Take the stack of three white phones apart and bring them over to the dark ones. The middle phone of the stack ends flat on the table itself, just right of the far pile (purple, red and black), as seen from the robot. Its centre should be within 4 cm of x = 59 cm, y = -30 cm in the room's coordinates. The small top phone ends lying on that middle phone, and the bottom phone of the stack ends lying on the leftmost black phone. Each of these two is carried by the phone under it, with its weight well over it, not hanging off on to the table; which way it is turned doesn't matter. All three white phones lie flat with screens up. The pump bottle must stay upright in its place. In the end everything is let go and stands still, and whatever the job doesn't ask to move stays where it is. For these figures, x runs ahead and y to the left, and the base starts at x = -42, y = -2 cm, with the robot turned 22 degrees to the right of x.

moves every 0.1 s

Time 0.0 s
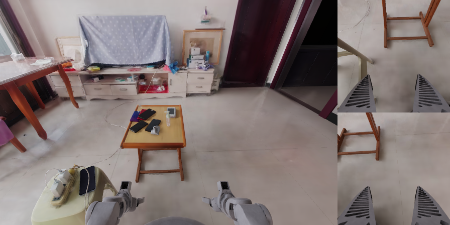C533 R561716351499586552600502499119e550611233 L444717352499587550600500501120e434611234 E500533

L500494503500503500487 E498502
L501489506500506500487
L501476513500509500495
L501465518500510500500
L500455524501509501500
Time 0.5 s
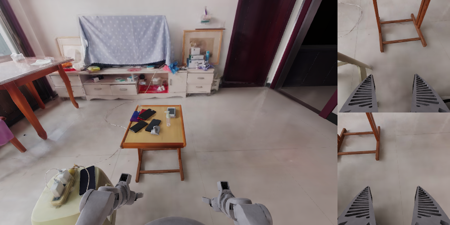C533 R561716351499586552600502499119e550611233 L445706357506587549599500488106e427610239 E500533

L501451526501508501500
L502449529500507500500
L502449531500505500500
L502449534501503500500
L503450534
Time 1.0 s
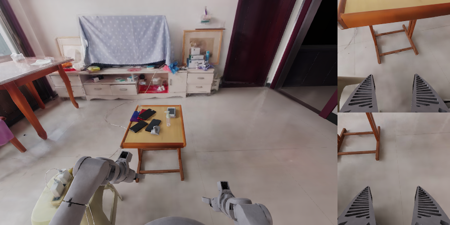C533 R561716351499586552600502499119e550611233 L449682370513586550598498479106e417605254 E500533

L496452535e442452557
L493446540498498503500e450447566
L489436549498497503500e461446572
L487429558499495503500e473446574
L485442547500495503500e480454557
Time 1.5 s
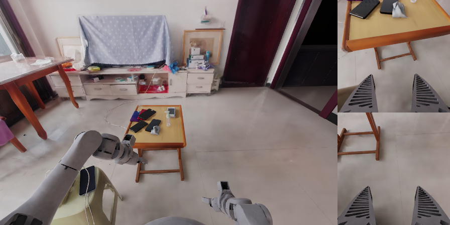C533 R561716351499586552600502499119e550611233 L452667383512587548598498479106e405592274 E500533

L487444550501494502500e493462551
L489450552502494502500
L500456551502495501500
L507461547501495500500
L507461548501495499500e512463542
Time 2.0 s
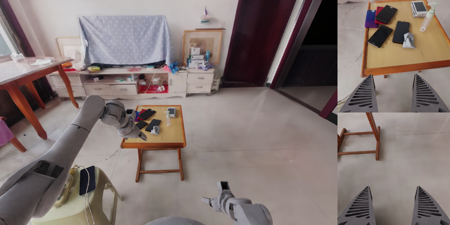C533 R561716351499586552600502499119e550611233 L450647406505587549599500489106e409577297 E500533

L507463547501495499500e511456541
L499464545502494500500
L502468537501495499500
L503478525501497499500
L503484518e502475512
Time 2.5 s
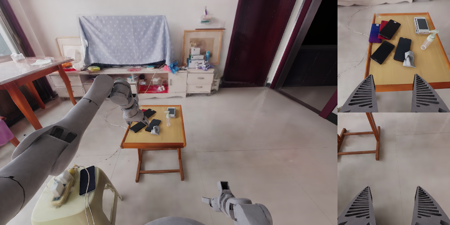C533 R561716351499586552600502499119e550611233 L452635422503587549600500495106e414562310 E500533

L502493509e499482507
L495492507
L498497502
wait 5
B505499500
B510497500
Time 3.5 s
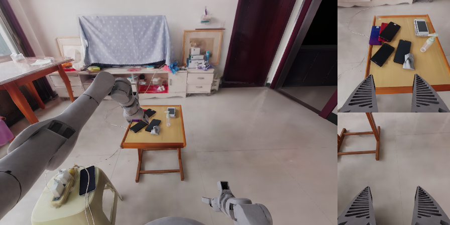C533 R561716351499586552600502499119e550611233 L452633425502586550600499496106e414558312 E500533

B514496500
B518495500
B520494500
B520493500
B521493500
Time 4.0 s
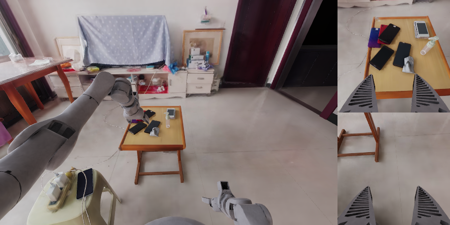C532 R563709350499586552600502499119e551605231 L453626423502586550600499496106e416551310 E500533

B521492500
B521493500
B521493500
B521493500
B521493500
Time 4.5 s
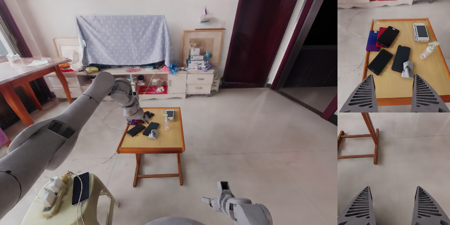C532 R564712349499586552600502499119e553608230 L455629422502586550600499497106e417554309 E500533

B521492500
B521492500
B521492500
B521493500
B521493500
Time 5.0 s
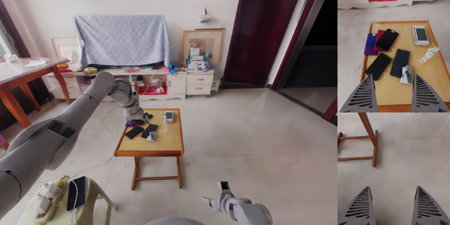C531 R561709352499586552600502499119e550604233 L452626425502586550600499496106e414551312 E500533

B521493500
B521493499
B521493500
B521493500
B521493500
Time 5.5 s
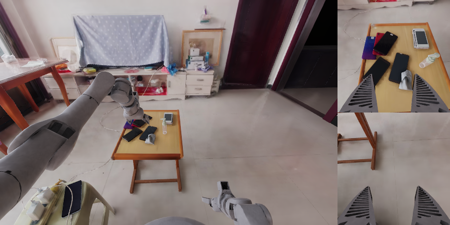C532 R564713350499586552600502498119e552608231 L455630423503586550600499496106e417555311 E500533

B521492500
B521492500
B521492500
B521493500
B521493500
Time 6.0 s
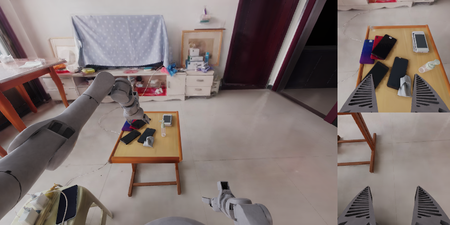C532 R566714349498586552600502499119e556609230 L456631421502586550600499497106e420556308 E500533

B521493500
B521493500
B521493500
B521493500
B521493500
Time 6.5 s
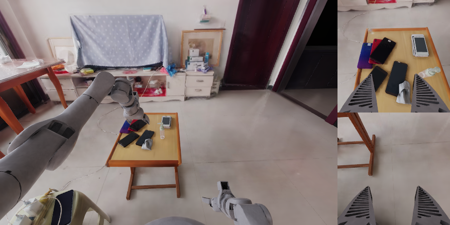C532 R565709351499586552600502499119e554604232 L455625424502586550600499497106e418550311 E500533

B521493500
B521492500
B521492500
B521492500
B521493500
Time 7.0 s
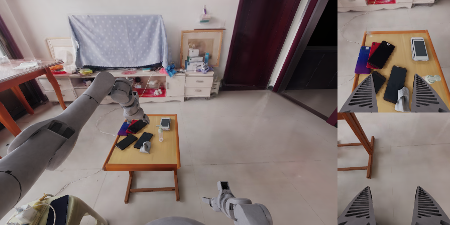C533 R566711353499586552600502498119e554607235 L457628427503586550600499496106e418553315 E500533

B521493500
B521493500
B520493500
B520493500
B521493500
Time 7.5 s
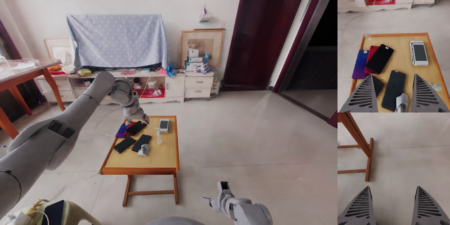C532 R560710351499586552600502499119e549605233 L450627424502586550600499497106e413552311 E500533

B521493500
B521492500
B521492500
B520490500
B518489500
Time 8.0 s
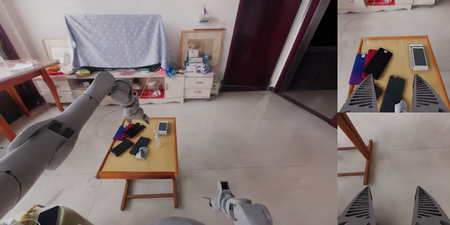C533 R562717346499586552600502499119e550612227 L452634419502586550600499496106e415559307 E500533

B517487500
B516486500
B516485500
B516484500
B516484500
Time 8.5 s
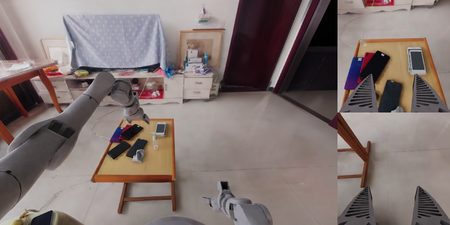C533 R568714347499586552600502499119e557610229 L459631420502586550600499497106e421556308 E500533

B516484500
B516484500
B516484500
B516484500
B516484500
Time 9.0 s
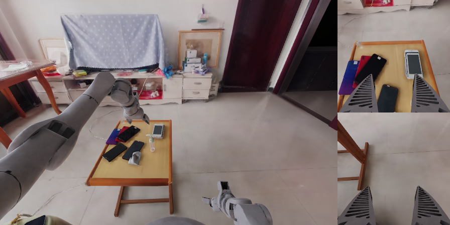C533 R566711347499586552600502498119e554606229 L456628421502586550600499496106e418553308 E500533

B516484500
B516485500
B516485500
B516485500
B515484500
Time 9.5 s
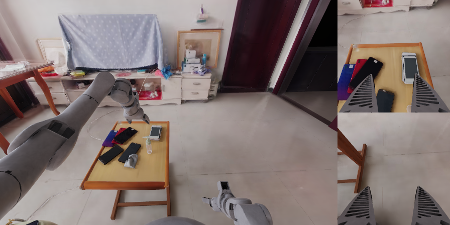C533 R559712351499586552600502498119e547608232 L450629424503586550600499496106e412554312 E500533

B515484500
B515484500
B516484500
B516484500
B516484500
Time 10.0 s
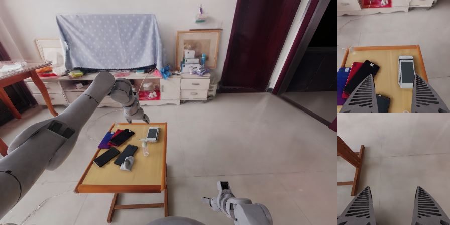C532 R563713348499586552600502499119e552608230 L453630421502586550600499497106e416555308 E500533

B516484500
B516484500
B516485500
B516485500
B516485500
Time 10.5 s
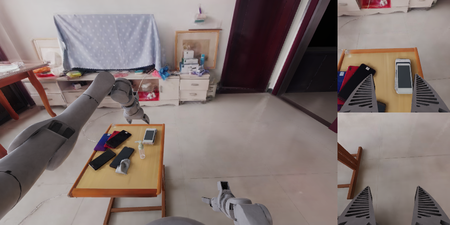C532 R566714354499586552600502498119e554609235 L457631427503586550600499496106e419556315 E500533

B516484500
B516484500
B516484500
B515484500
B515484500
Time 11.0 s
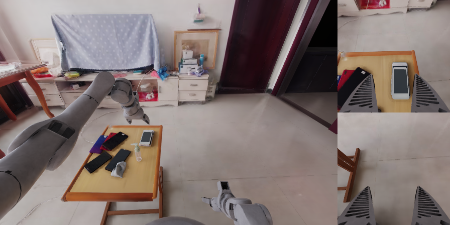C532 R564714351499586552600502499119e553609232 L455631424502586550600499496106e417556311 E500533

B515484500
B516484500
B512488500
B509492500
B506495500
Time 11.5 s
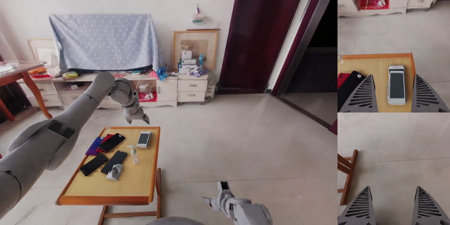C533 R562713347499586552600502498119e549608229 L453630421503586550600499495106e415555309 E500533

hold
hold
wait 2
L501506499
L502512498
L501516497
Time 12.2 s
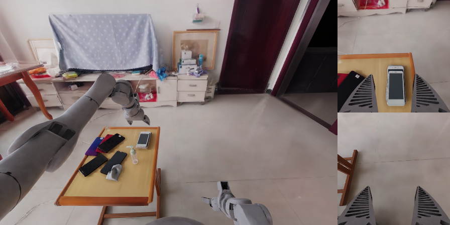C533 R562713347499586552600502498119e549608228 L454632421503586550600499495106e414556309 E500533

L501513497e496496499
L501513498500499501500e496494500
L497508502
L501510500
L502511498
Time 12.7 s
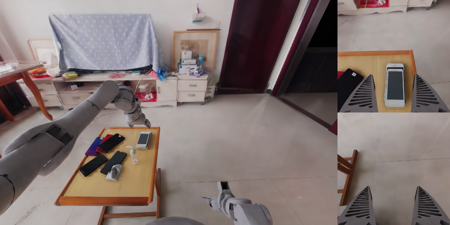C533 R562713347499586552600502498119e549608228 L455638420502586550600500496106e413555308 E500533

L501512497
L501514497e499499500
L501517497e499498500
L499507501
L501507501
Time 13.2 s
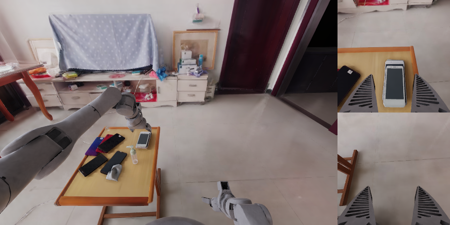C533 R562713347499586552600502498119e549608228 L456644419502587550600500496106e413556308 E500533

L502512499
L501513497
L502514497
L502516498
L502514497
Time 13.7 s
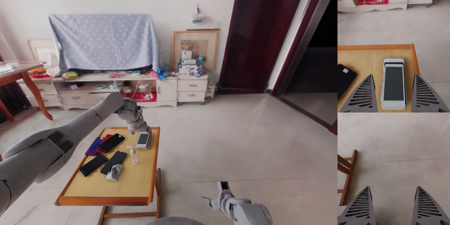C533 R562713347499586552600502498119e549608228 L456650419502586550600500496106e414558307 E500533

L501514497
L501516498
L501514498
L501513499
L500513499
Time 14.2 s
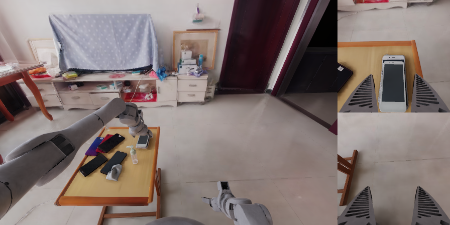C533 R562713347499586552600502498119e549608228 L457656418502586550600500496106e415560307 E500533

L500513498
L501509499
L501508499
L501509499
L500508499
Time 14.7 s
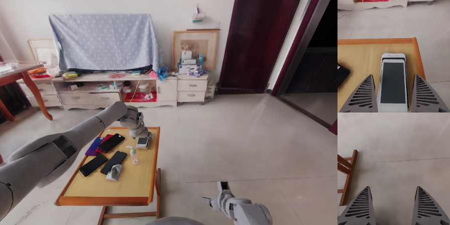C533 R562713347499586552600502498119e549608228 L457660418502586550600500496106e416561307 E500533

L500506499
L500503499499500500460
L501502499500500500460
L501501499500500500476
L500501499500500500488
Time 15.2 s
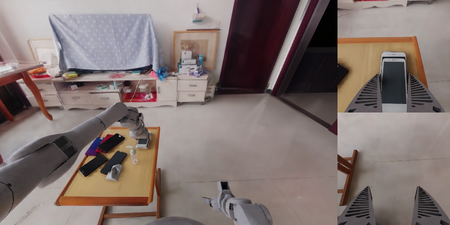C533 R562713347499586552600502498119e549608228 L457661418502586550600499496074e416561307 E500533

L499501500500500500488
L499501500500500500488
L499499500
L499497500
L499491500
L501486500
L502484500
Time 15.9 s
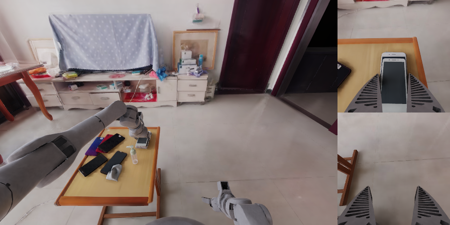C533 R562713347499586552600502498119e549608228 L456658418502587550600500497074e415560307 E500533

L502483501
L502486501
L502490502
L502494501
L502495501
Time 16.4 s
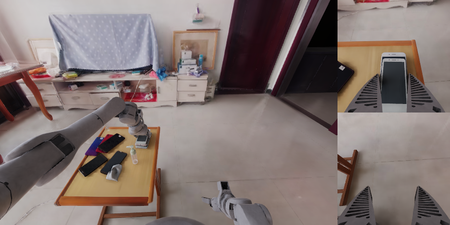C533 R562713347499586552600502498119e549608228 L456655418502587550600500497074e414559307 E500533

L502496501
L501497501
L501497501
L502497501
L502497501
L501498500
hold
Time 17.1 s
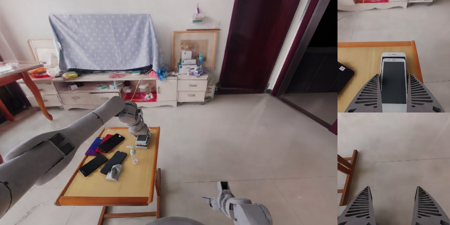C533 R562713347499586552600502498119e549608228 L457654418502587550600500496074e414559307 E500533

hold
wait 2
L495501499
L488501498500502500490
L485502497500503501490
L485503498
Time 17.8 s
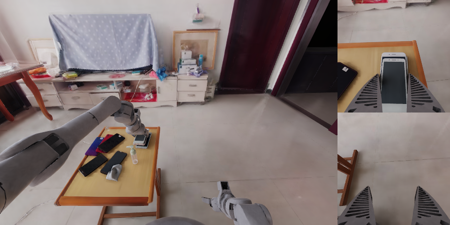C533 R562713347499586552600502498119e549608228 L453653418504586550600499494074e411558306 E500533

L487503497500502501490
L486503497500503501490
L482504496499503501490
L486503497
L485500499500502501490
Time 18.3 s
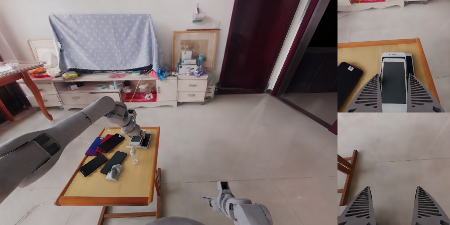C533 R562713347499586552600502498119e549608228 L448654416506587549599499490074e408556304 E500533

L484501498
L482501498500502501490
L487502499
L486501499501502501490
L484501498501503501490
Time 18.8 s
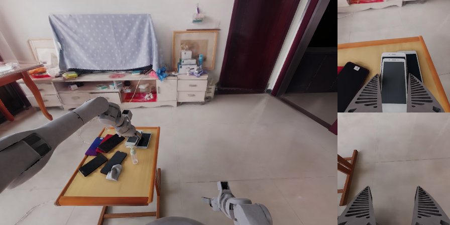C533 R562713347499586552600502498119e549608228 L441654415508587549599499485074e404554302 E500533

L485502498
L487502499500502501490
L488503500
L485501501500501501490
L489501501
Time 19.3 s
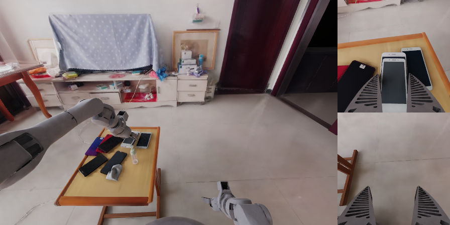C533 R562713347499586552600502498119e549608228 L436656414510587548598499482074e402553301 E500533

L491503501
L493506500
L493507500
L493508500
L493507500
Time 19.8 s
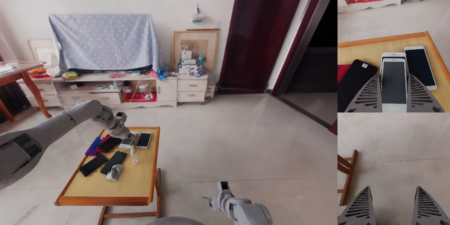C533 R562713347499586552600502498119e549608228 L434657414510587549598499482074e401553301 E500533

L495507500
L497507500
L498507500
L499507500
L499507500
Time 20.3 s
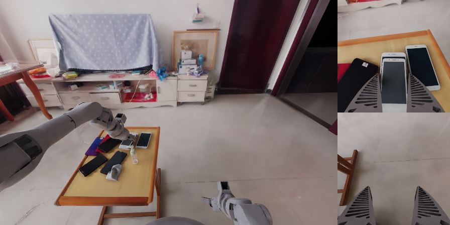C533 R562713347499586552600502498119e549608228 L433659414509587549598499482074e401553301 E500533

L498506500
L499506500
L499505500
L499505500
L499505500
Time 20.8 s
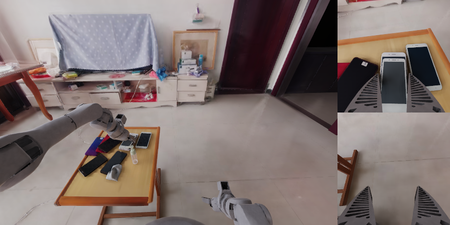C533 R562713347499586552600502498119e549608228 L433661414509587549598499482074e402553301 E500533

L499505500
L499505500
L499505501
L499506500
L499505500
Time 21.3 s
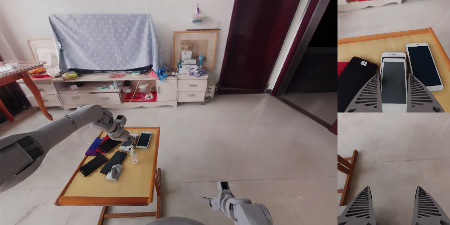C533 R562713347499586552600502498119e549608228 L433662414509587549598499482074e402554301 E500533

L499505500
L499505500
L499505500
L499504500
L499503500
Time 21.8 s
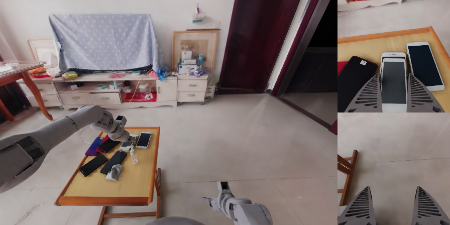C533 R562713347499586552600502498119e549608228 L433663414509587549598499482074e402554301 E500533

L499502501
L499502501
hold
hold
L500501500500501500514
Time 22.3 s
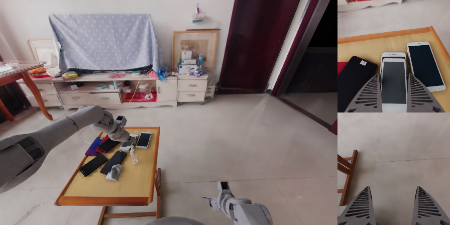C533 R562713347499586552600502498119e549608228 L433664414509587549598500482075e402554301 E500533

L500501500500501500509
L499500499500500500506
L499498500
L500499500
hold
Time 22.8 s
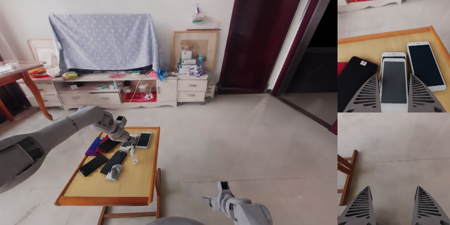C533 R562713347499586552600502498119e549608228 L433664414509587549598500482082e402554301 E500533

L501496499
L501491499
L501482500
L502473501
L507478504500500501524
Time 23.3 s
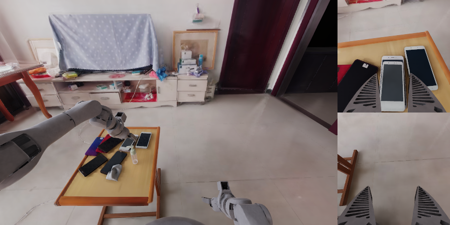C533 R562713347499586552600502498119e549608228 L434656415509587549598500482088e401552301 E500533

L510488504500499501524
L515492504500499500513
L514493504
L514493504
L514493505500499500500
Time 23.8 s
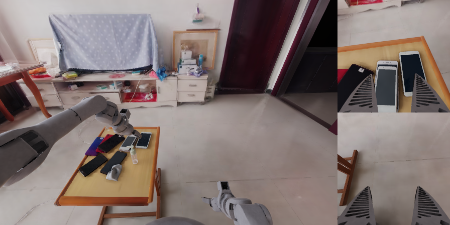C533 R562713347499586552600502498119e549608228 L440653417508587549599500484106e404552303 E500533

L512493504
L512495504500499500500
L512495504
L514495504500499500500
L513495504
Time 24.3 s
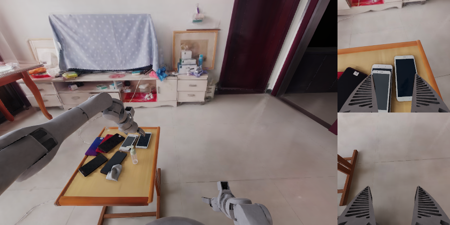C533 R562713347499586552600502498119e549608228 L445651419507586550599500486106e407553305 E500533

L513495504500499500500
L511495503
L510496503500499500500
L507497502
L507497502e504494505
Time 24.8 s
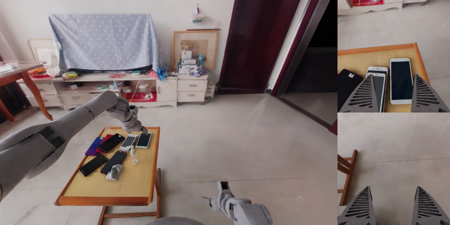C533 R562713347499586552600502498119e549608228 L450650420506586550599500488106e410553307 E500533

L507496503e504493505
L503494506
L505496504500499500500
L505498502
L505497502
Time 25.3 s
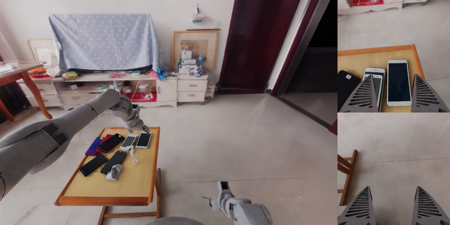C533 R562713347499586552600502498119e549608228 L453649421506587550599500489106e412552309 E500533

L505497502
L504498501
L504498501
L503498501
L504498501
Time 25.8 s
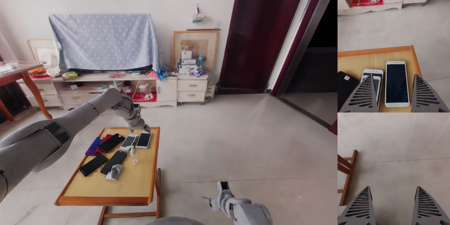C533 R562713347499586552600502498119e549608228 L454648422506587550599500489106e414551310 E500533

L503498501500499500500
L502499501
L503498501
L503498501
L503498502
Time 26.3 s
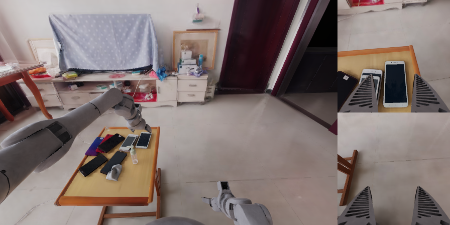C533 R562713347499586552600502498119e549608228 L455648422505587550599500489106e414552310 E500533

L503498502
L503497502
L503497502
L503497502
L502497502
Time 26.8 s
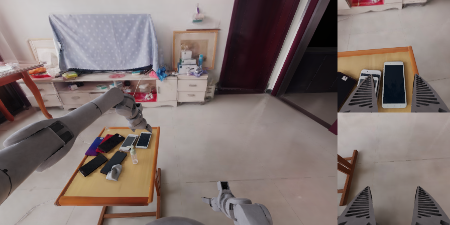C533 R562713347499586552600502498119e549608228 L456648422506587550599500489106e415551311 E500533

L501498502e501494502
L501498501
L498496503
L499498501
hold
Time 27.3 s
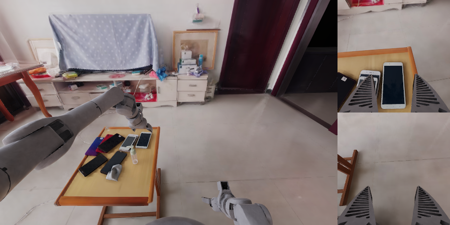C533 R562713347499586552600502498119e549608228 L457647423506587550599499490106e415550311 E500533

hold
hold
hold
hold
hold
hold
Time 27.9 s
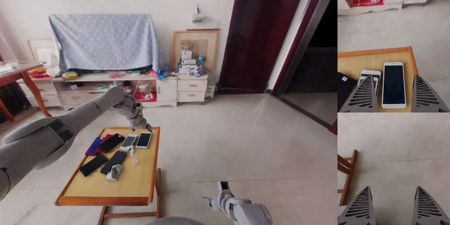C533 R562713347499586552600502498119e549608228 L457647422505587550599500489106e415550311 E500533

L501505499500500500480
L501509497500500500480
L501512495500500500493
L499510496
L498509496
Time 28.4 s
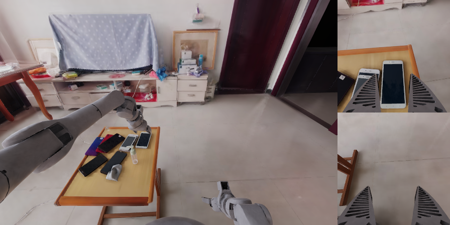C533 R562713347499586552600502498119e549608228 L457650422506586550599500490085e415552310 E500533

L499509496
L500511496
L500510497
L500508497
L500508497
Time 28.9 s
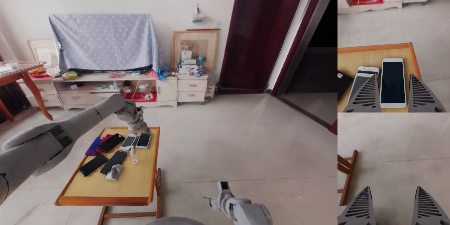C533 R562713347499586552600502498119e549608228 L457653420505586550599500490085e415553310 E500533

L500508497
L499508498
L499507498
L499507498
L499507498
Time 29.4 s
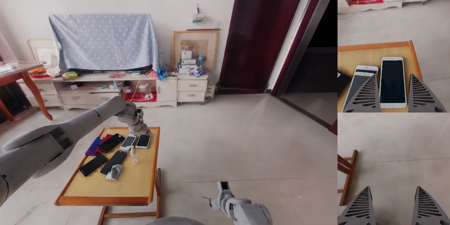C533 R562713347499586552600502498119e549608228 L457655420506586550599500490085e415554309 E500533

L499506498
L499506498
L499506499
L499506499
L500506498
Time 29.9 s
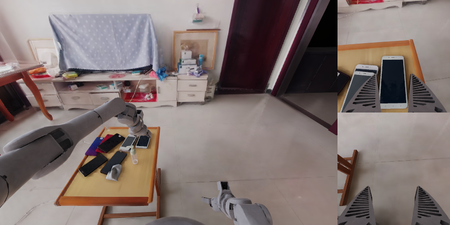C533 R562713347499586552600502498119e549608228 L457657420505586550599500490085e415555309 E500533

L500505498
L500505498
L500505499
L500506499
L500506499
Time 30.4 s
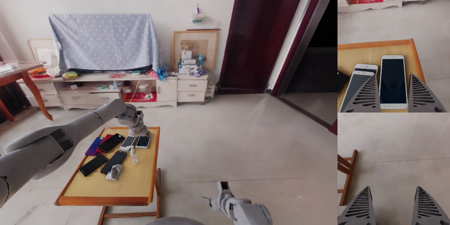C533 R562713347499586552600502498119e549608228 L457658420505586550599500490085e415555309 E500533

L500506498
L500505498
L500504499
L500503499
L500503499
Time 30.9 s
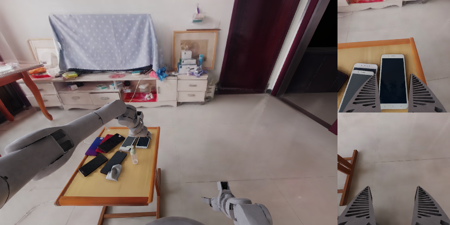C533 R562713347499586552600502498119e549608228 L457659420505586550599500490085e415556309 E500533

L500502499
hold
hold
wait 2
L500504500
L500509500
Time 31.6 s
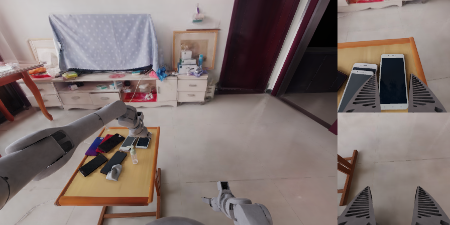C533 R562713347499586552600502498119e549608228 L457661420505586550599500489085e416556309 E500533

L500510500
L500509500
L500506500
L499504499
L499502499500500500476
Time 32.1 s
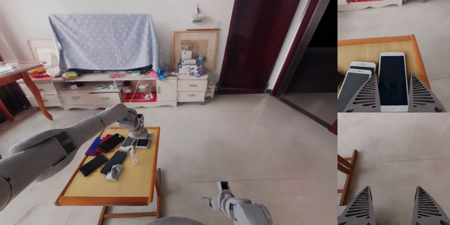C533 R562713347499586552600502498119e549608228 L457664420506586550599500489081e417557309 E500533

L499501500500500500476
L499500500500500500486
L499500500500500500486
L499500500500500500486
L499498500
L499497499
L500492499
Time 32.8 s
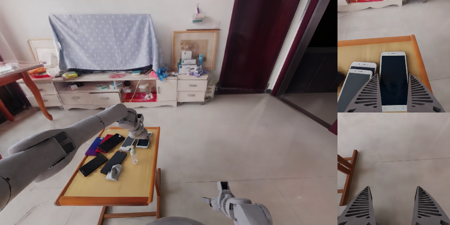C533 R562713347499586552600502498119e549608228 L457663420505586550599500489076e416557309 E500533

L501488499
L500482500
L500478501
L500479502
L500482502
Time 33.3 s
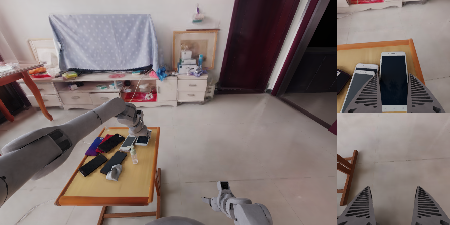C533 R562713347499586552600502498119e549608228 L457656419505587550599500489076e414555309 E500533

L500486502
L500490501
L501493501
L501495501
L501496501
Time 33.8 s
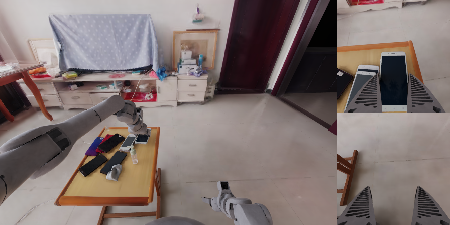C533 R562713347499586552600502498119e549608228 L457654419505586550599500489076e414554309 E500533

L501496501
L501496501
L501496501
L500497501
hold
hold
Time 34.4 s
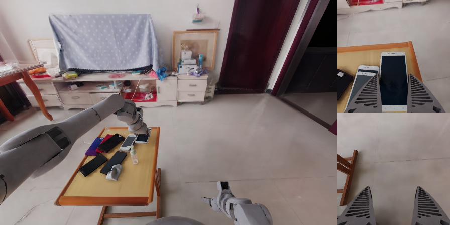C533 R562713347499586552600502498119e549608228 L457653419506586550599500489076e413554308 E500533

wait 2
L496497497500501500490
L492494495500502500490
L482488490499505500490
L475484486499507500490
L464477484500508501490
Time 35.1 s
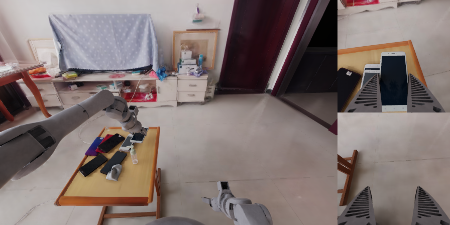C533 R562713347499586552600502498119e549608228 L452648416510587549598499483076e407551305 E500533

L458473482501510501490
L461477485501508501490
L468482488500506502490
L478490490500504501490
L482494492500503501490
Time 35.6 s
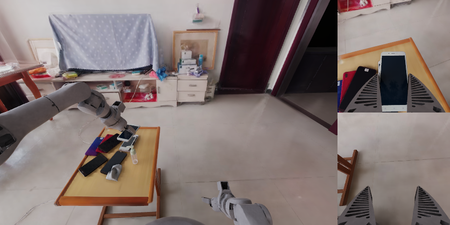C533 R562713347499586552600502498119e549608228 L438637409516586547595499469076e394542297 E500533

L484496493500503501490e491487493
L489497495e494487495
L489494499501501500490
L490497495501503500490
L486499493501503501490
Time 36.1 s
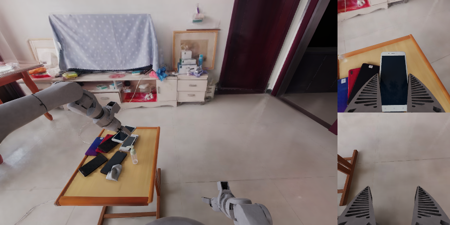C533 R562713347499586552600502498119e549608228 L431636405518587546593499464076e390537293 E500533

L489500495
L490503494500502500490
L490506491500503500490
L487506491500503501490
L490506493
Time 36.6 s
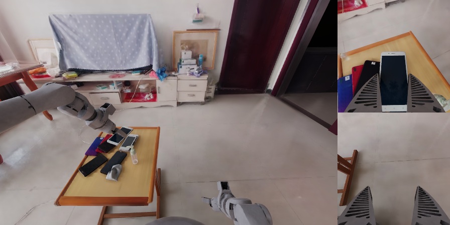C533 R562713347499586552600502498119e549608228 L427636401520587546592500460076e387536289 E500533

L491506493500502500490
L490507491500503500490
L488508489500503501490
L491506492
L491506492500502500490
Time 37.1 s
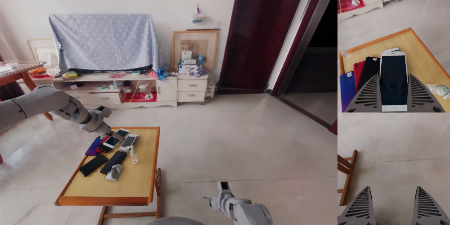C533 R562713347499586552600502498119e549608228 L423638397522587545590500456076e384534285 E500533

L490507491500503500490
L488508490500503500490
L491506493
L491506492500503501490
L491507490500504501490
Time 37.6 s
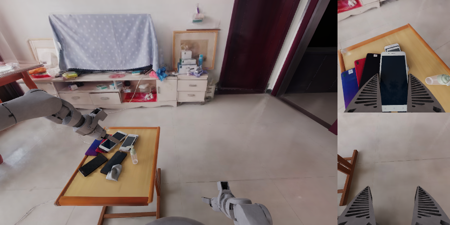C533 R562713347499586552600502498119e549608228 L418640394524587544588500452076e383533281 E500533

L489508489500503500490
L491507492
L491507492500502501490
L491507490500504501490
L489508489499504500490
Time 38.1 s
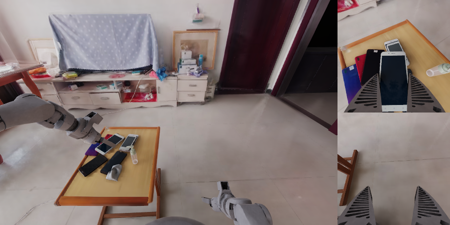C533 R562713347499586552600502498119e549608228 L414642389527587542585500448076e381532278 E500533

L491506492
L490506492500502500490
L489507490500503501490
L488508488500503501490
L492507491
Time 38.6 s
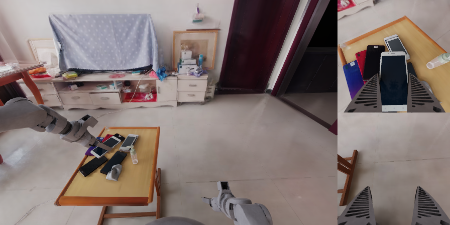C533 R562713347499586552600502498119e549608228 L409644386528587541583500444076e380532275 E500533

L491507491500502500490e498505493
L490507489500503500490e498505493
L488514484498503501490
L490510489499503501490
L491507491
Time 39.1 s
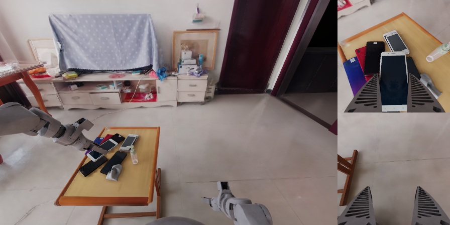C533 R562713347499586552600502498119e549608228 L405646382530586540581500441076e379532272 E500533

L489508489
L488508488499502500490
L492507490
L490507491
L490508489
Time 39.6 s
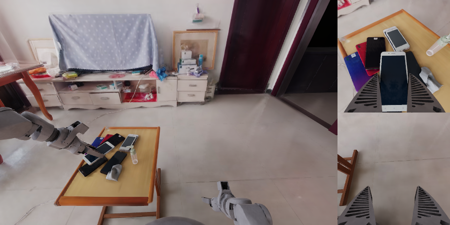C533 R562713347499586552600502498119e549608228 L401648378531586540579500439076e378532270 E500533

L488508487
L491507490
L492507490
L491507489
L492507489
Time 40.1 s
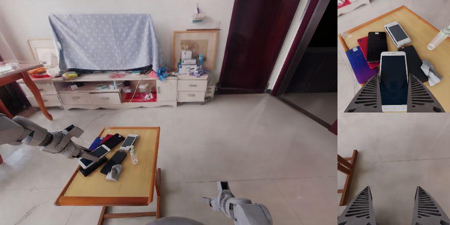C533 R562713347499586552600502498119e549608228 L396649375531586540579500439076e378531268 E500533

L493508490
L492512487
L491517483
L494516485
L495513489
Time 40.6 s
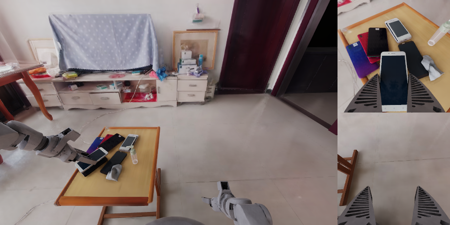C533 R562713347499586552600502498119e549608228 L394652371531587539580499440076e377533265 E500533

L495509494
L495508495
L496508495
L496508495
L496508496
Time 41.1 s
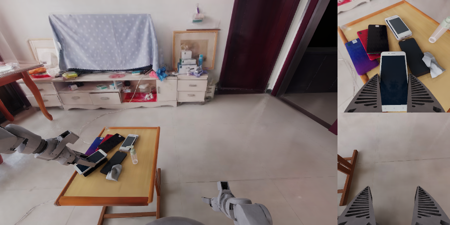C533 R562713347499586552600502498119e549608228 L392655370531586540580499440076e377534265 E500533

L497508496
L499508497e500509497
L499508497e500510497
L500519486
L499514491
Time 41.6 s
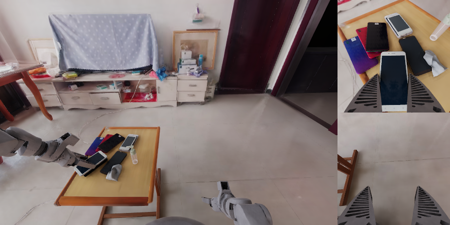C533 R562713347499586552600502498119e549608228 L392657369531587540580499439076e377536264 E500533

L498506498
L499505498
L500504498
L500505498
L500506498
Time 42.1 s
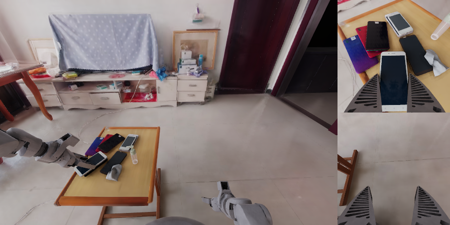C533 R562713347499586552600502498119e549608228 L391658369531587540580499440076e378538265 E500533

L499506498e500510496
L499506497e500511495
L501516488
L500513491
L499506497
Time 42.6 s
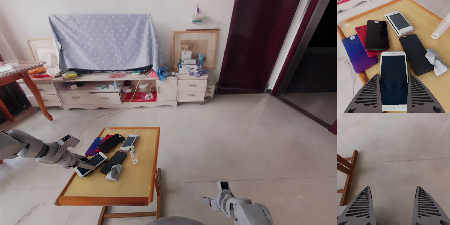C533 R562713347499586552600502498119e549608228 L391660370531586540580499439076e378541264 E500533

L499506497
L499505497
L499504497e500508495
L500504497e500508495
L501511491
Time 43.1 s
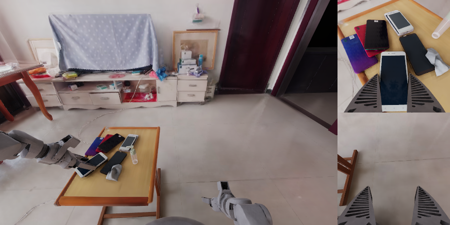C533 R562713347499586552600502498119e549608228 L392661369531587539579499439076e378542263 E500533

L499503497
L500500500 B500500500
hold
hold
hold
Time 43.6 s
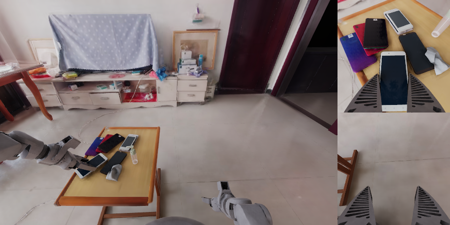C533 R562713347499586552600502498119e549608229 L392661369531587539579499439076e378542263 E500533

hold
hold
hold
hold
hold
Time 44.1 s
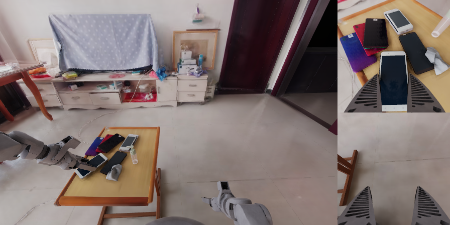C533 R562713347499586552600502498119e549608229 L392661369531587539579499439076e378542263 E500533

L500500500500500500514
L500500500500500500514
L500500500500500500512
L499498501
hold
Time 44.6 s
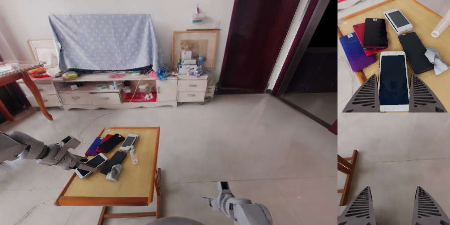C533 R562713347499586552600502498119e549608229 L392661369531587539579499439089e378542263 E500533

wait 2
L499497499
L498494499
L497487497
L497481495
L499475493500497500500e498482487
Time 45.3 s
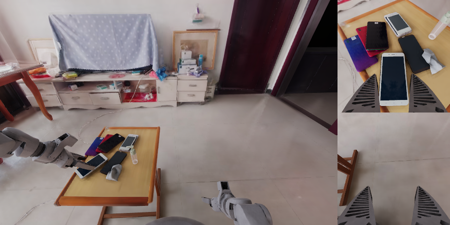C533 R562713347499586552600502498119e549608229 L391653369531586541580500440089e377537261 E500533

L502470492500494500500e499485480
L508487478496493500500
L513497473494493500500
L512500476495495500500
L510501480496496500500e496521482
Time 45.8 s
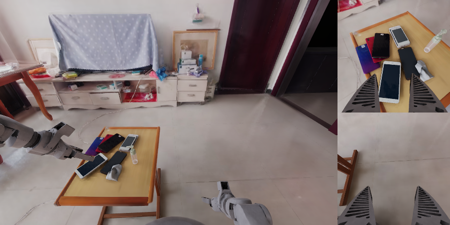C533 R562713347499586552600502498119e549608228 L394640365525586543586501449089e376532252 E500533

L506500488497497500500e496524486
L509493499
L504494502
L501497501
hold
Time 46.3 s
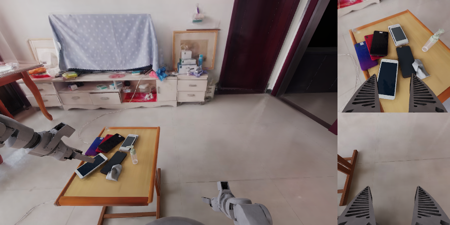C533 R562713347499586552600502498119e549608228 L396638364525587543587499450089e375538249 E500533

hold
hold
hold
hold
hold
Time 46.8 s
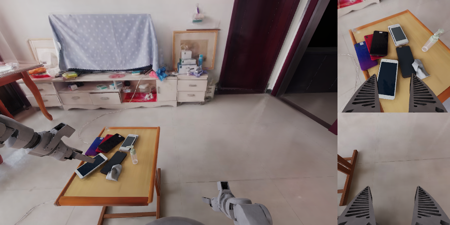C533 R562713347499586552600502498119e549608228 L396639364525587543587499450089e375538248 E500533

hold
hold
hold
hold
hold
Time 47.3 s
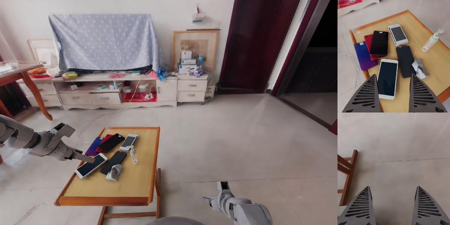C533 R562713347499586552600502498119e549608228 L396639364525587543587499450089e375538248 E500533

hold
hold
hold
hold
hold
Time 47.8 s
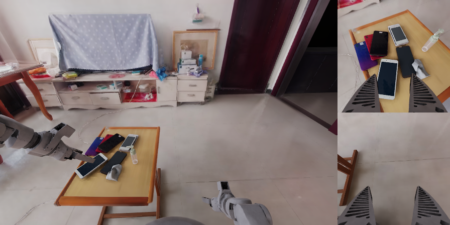C533 R562713347499586552600502498119e549608228 L396639364525587543587499450089e375538248 E500533

done
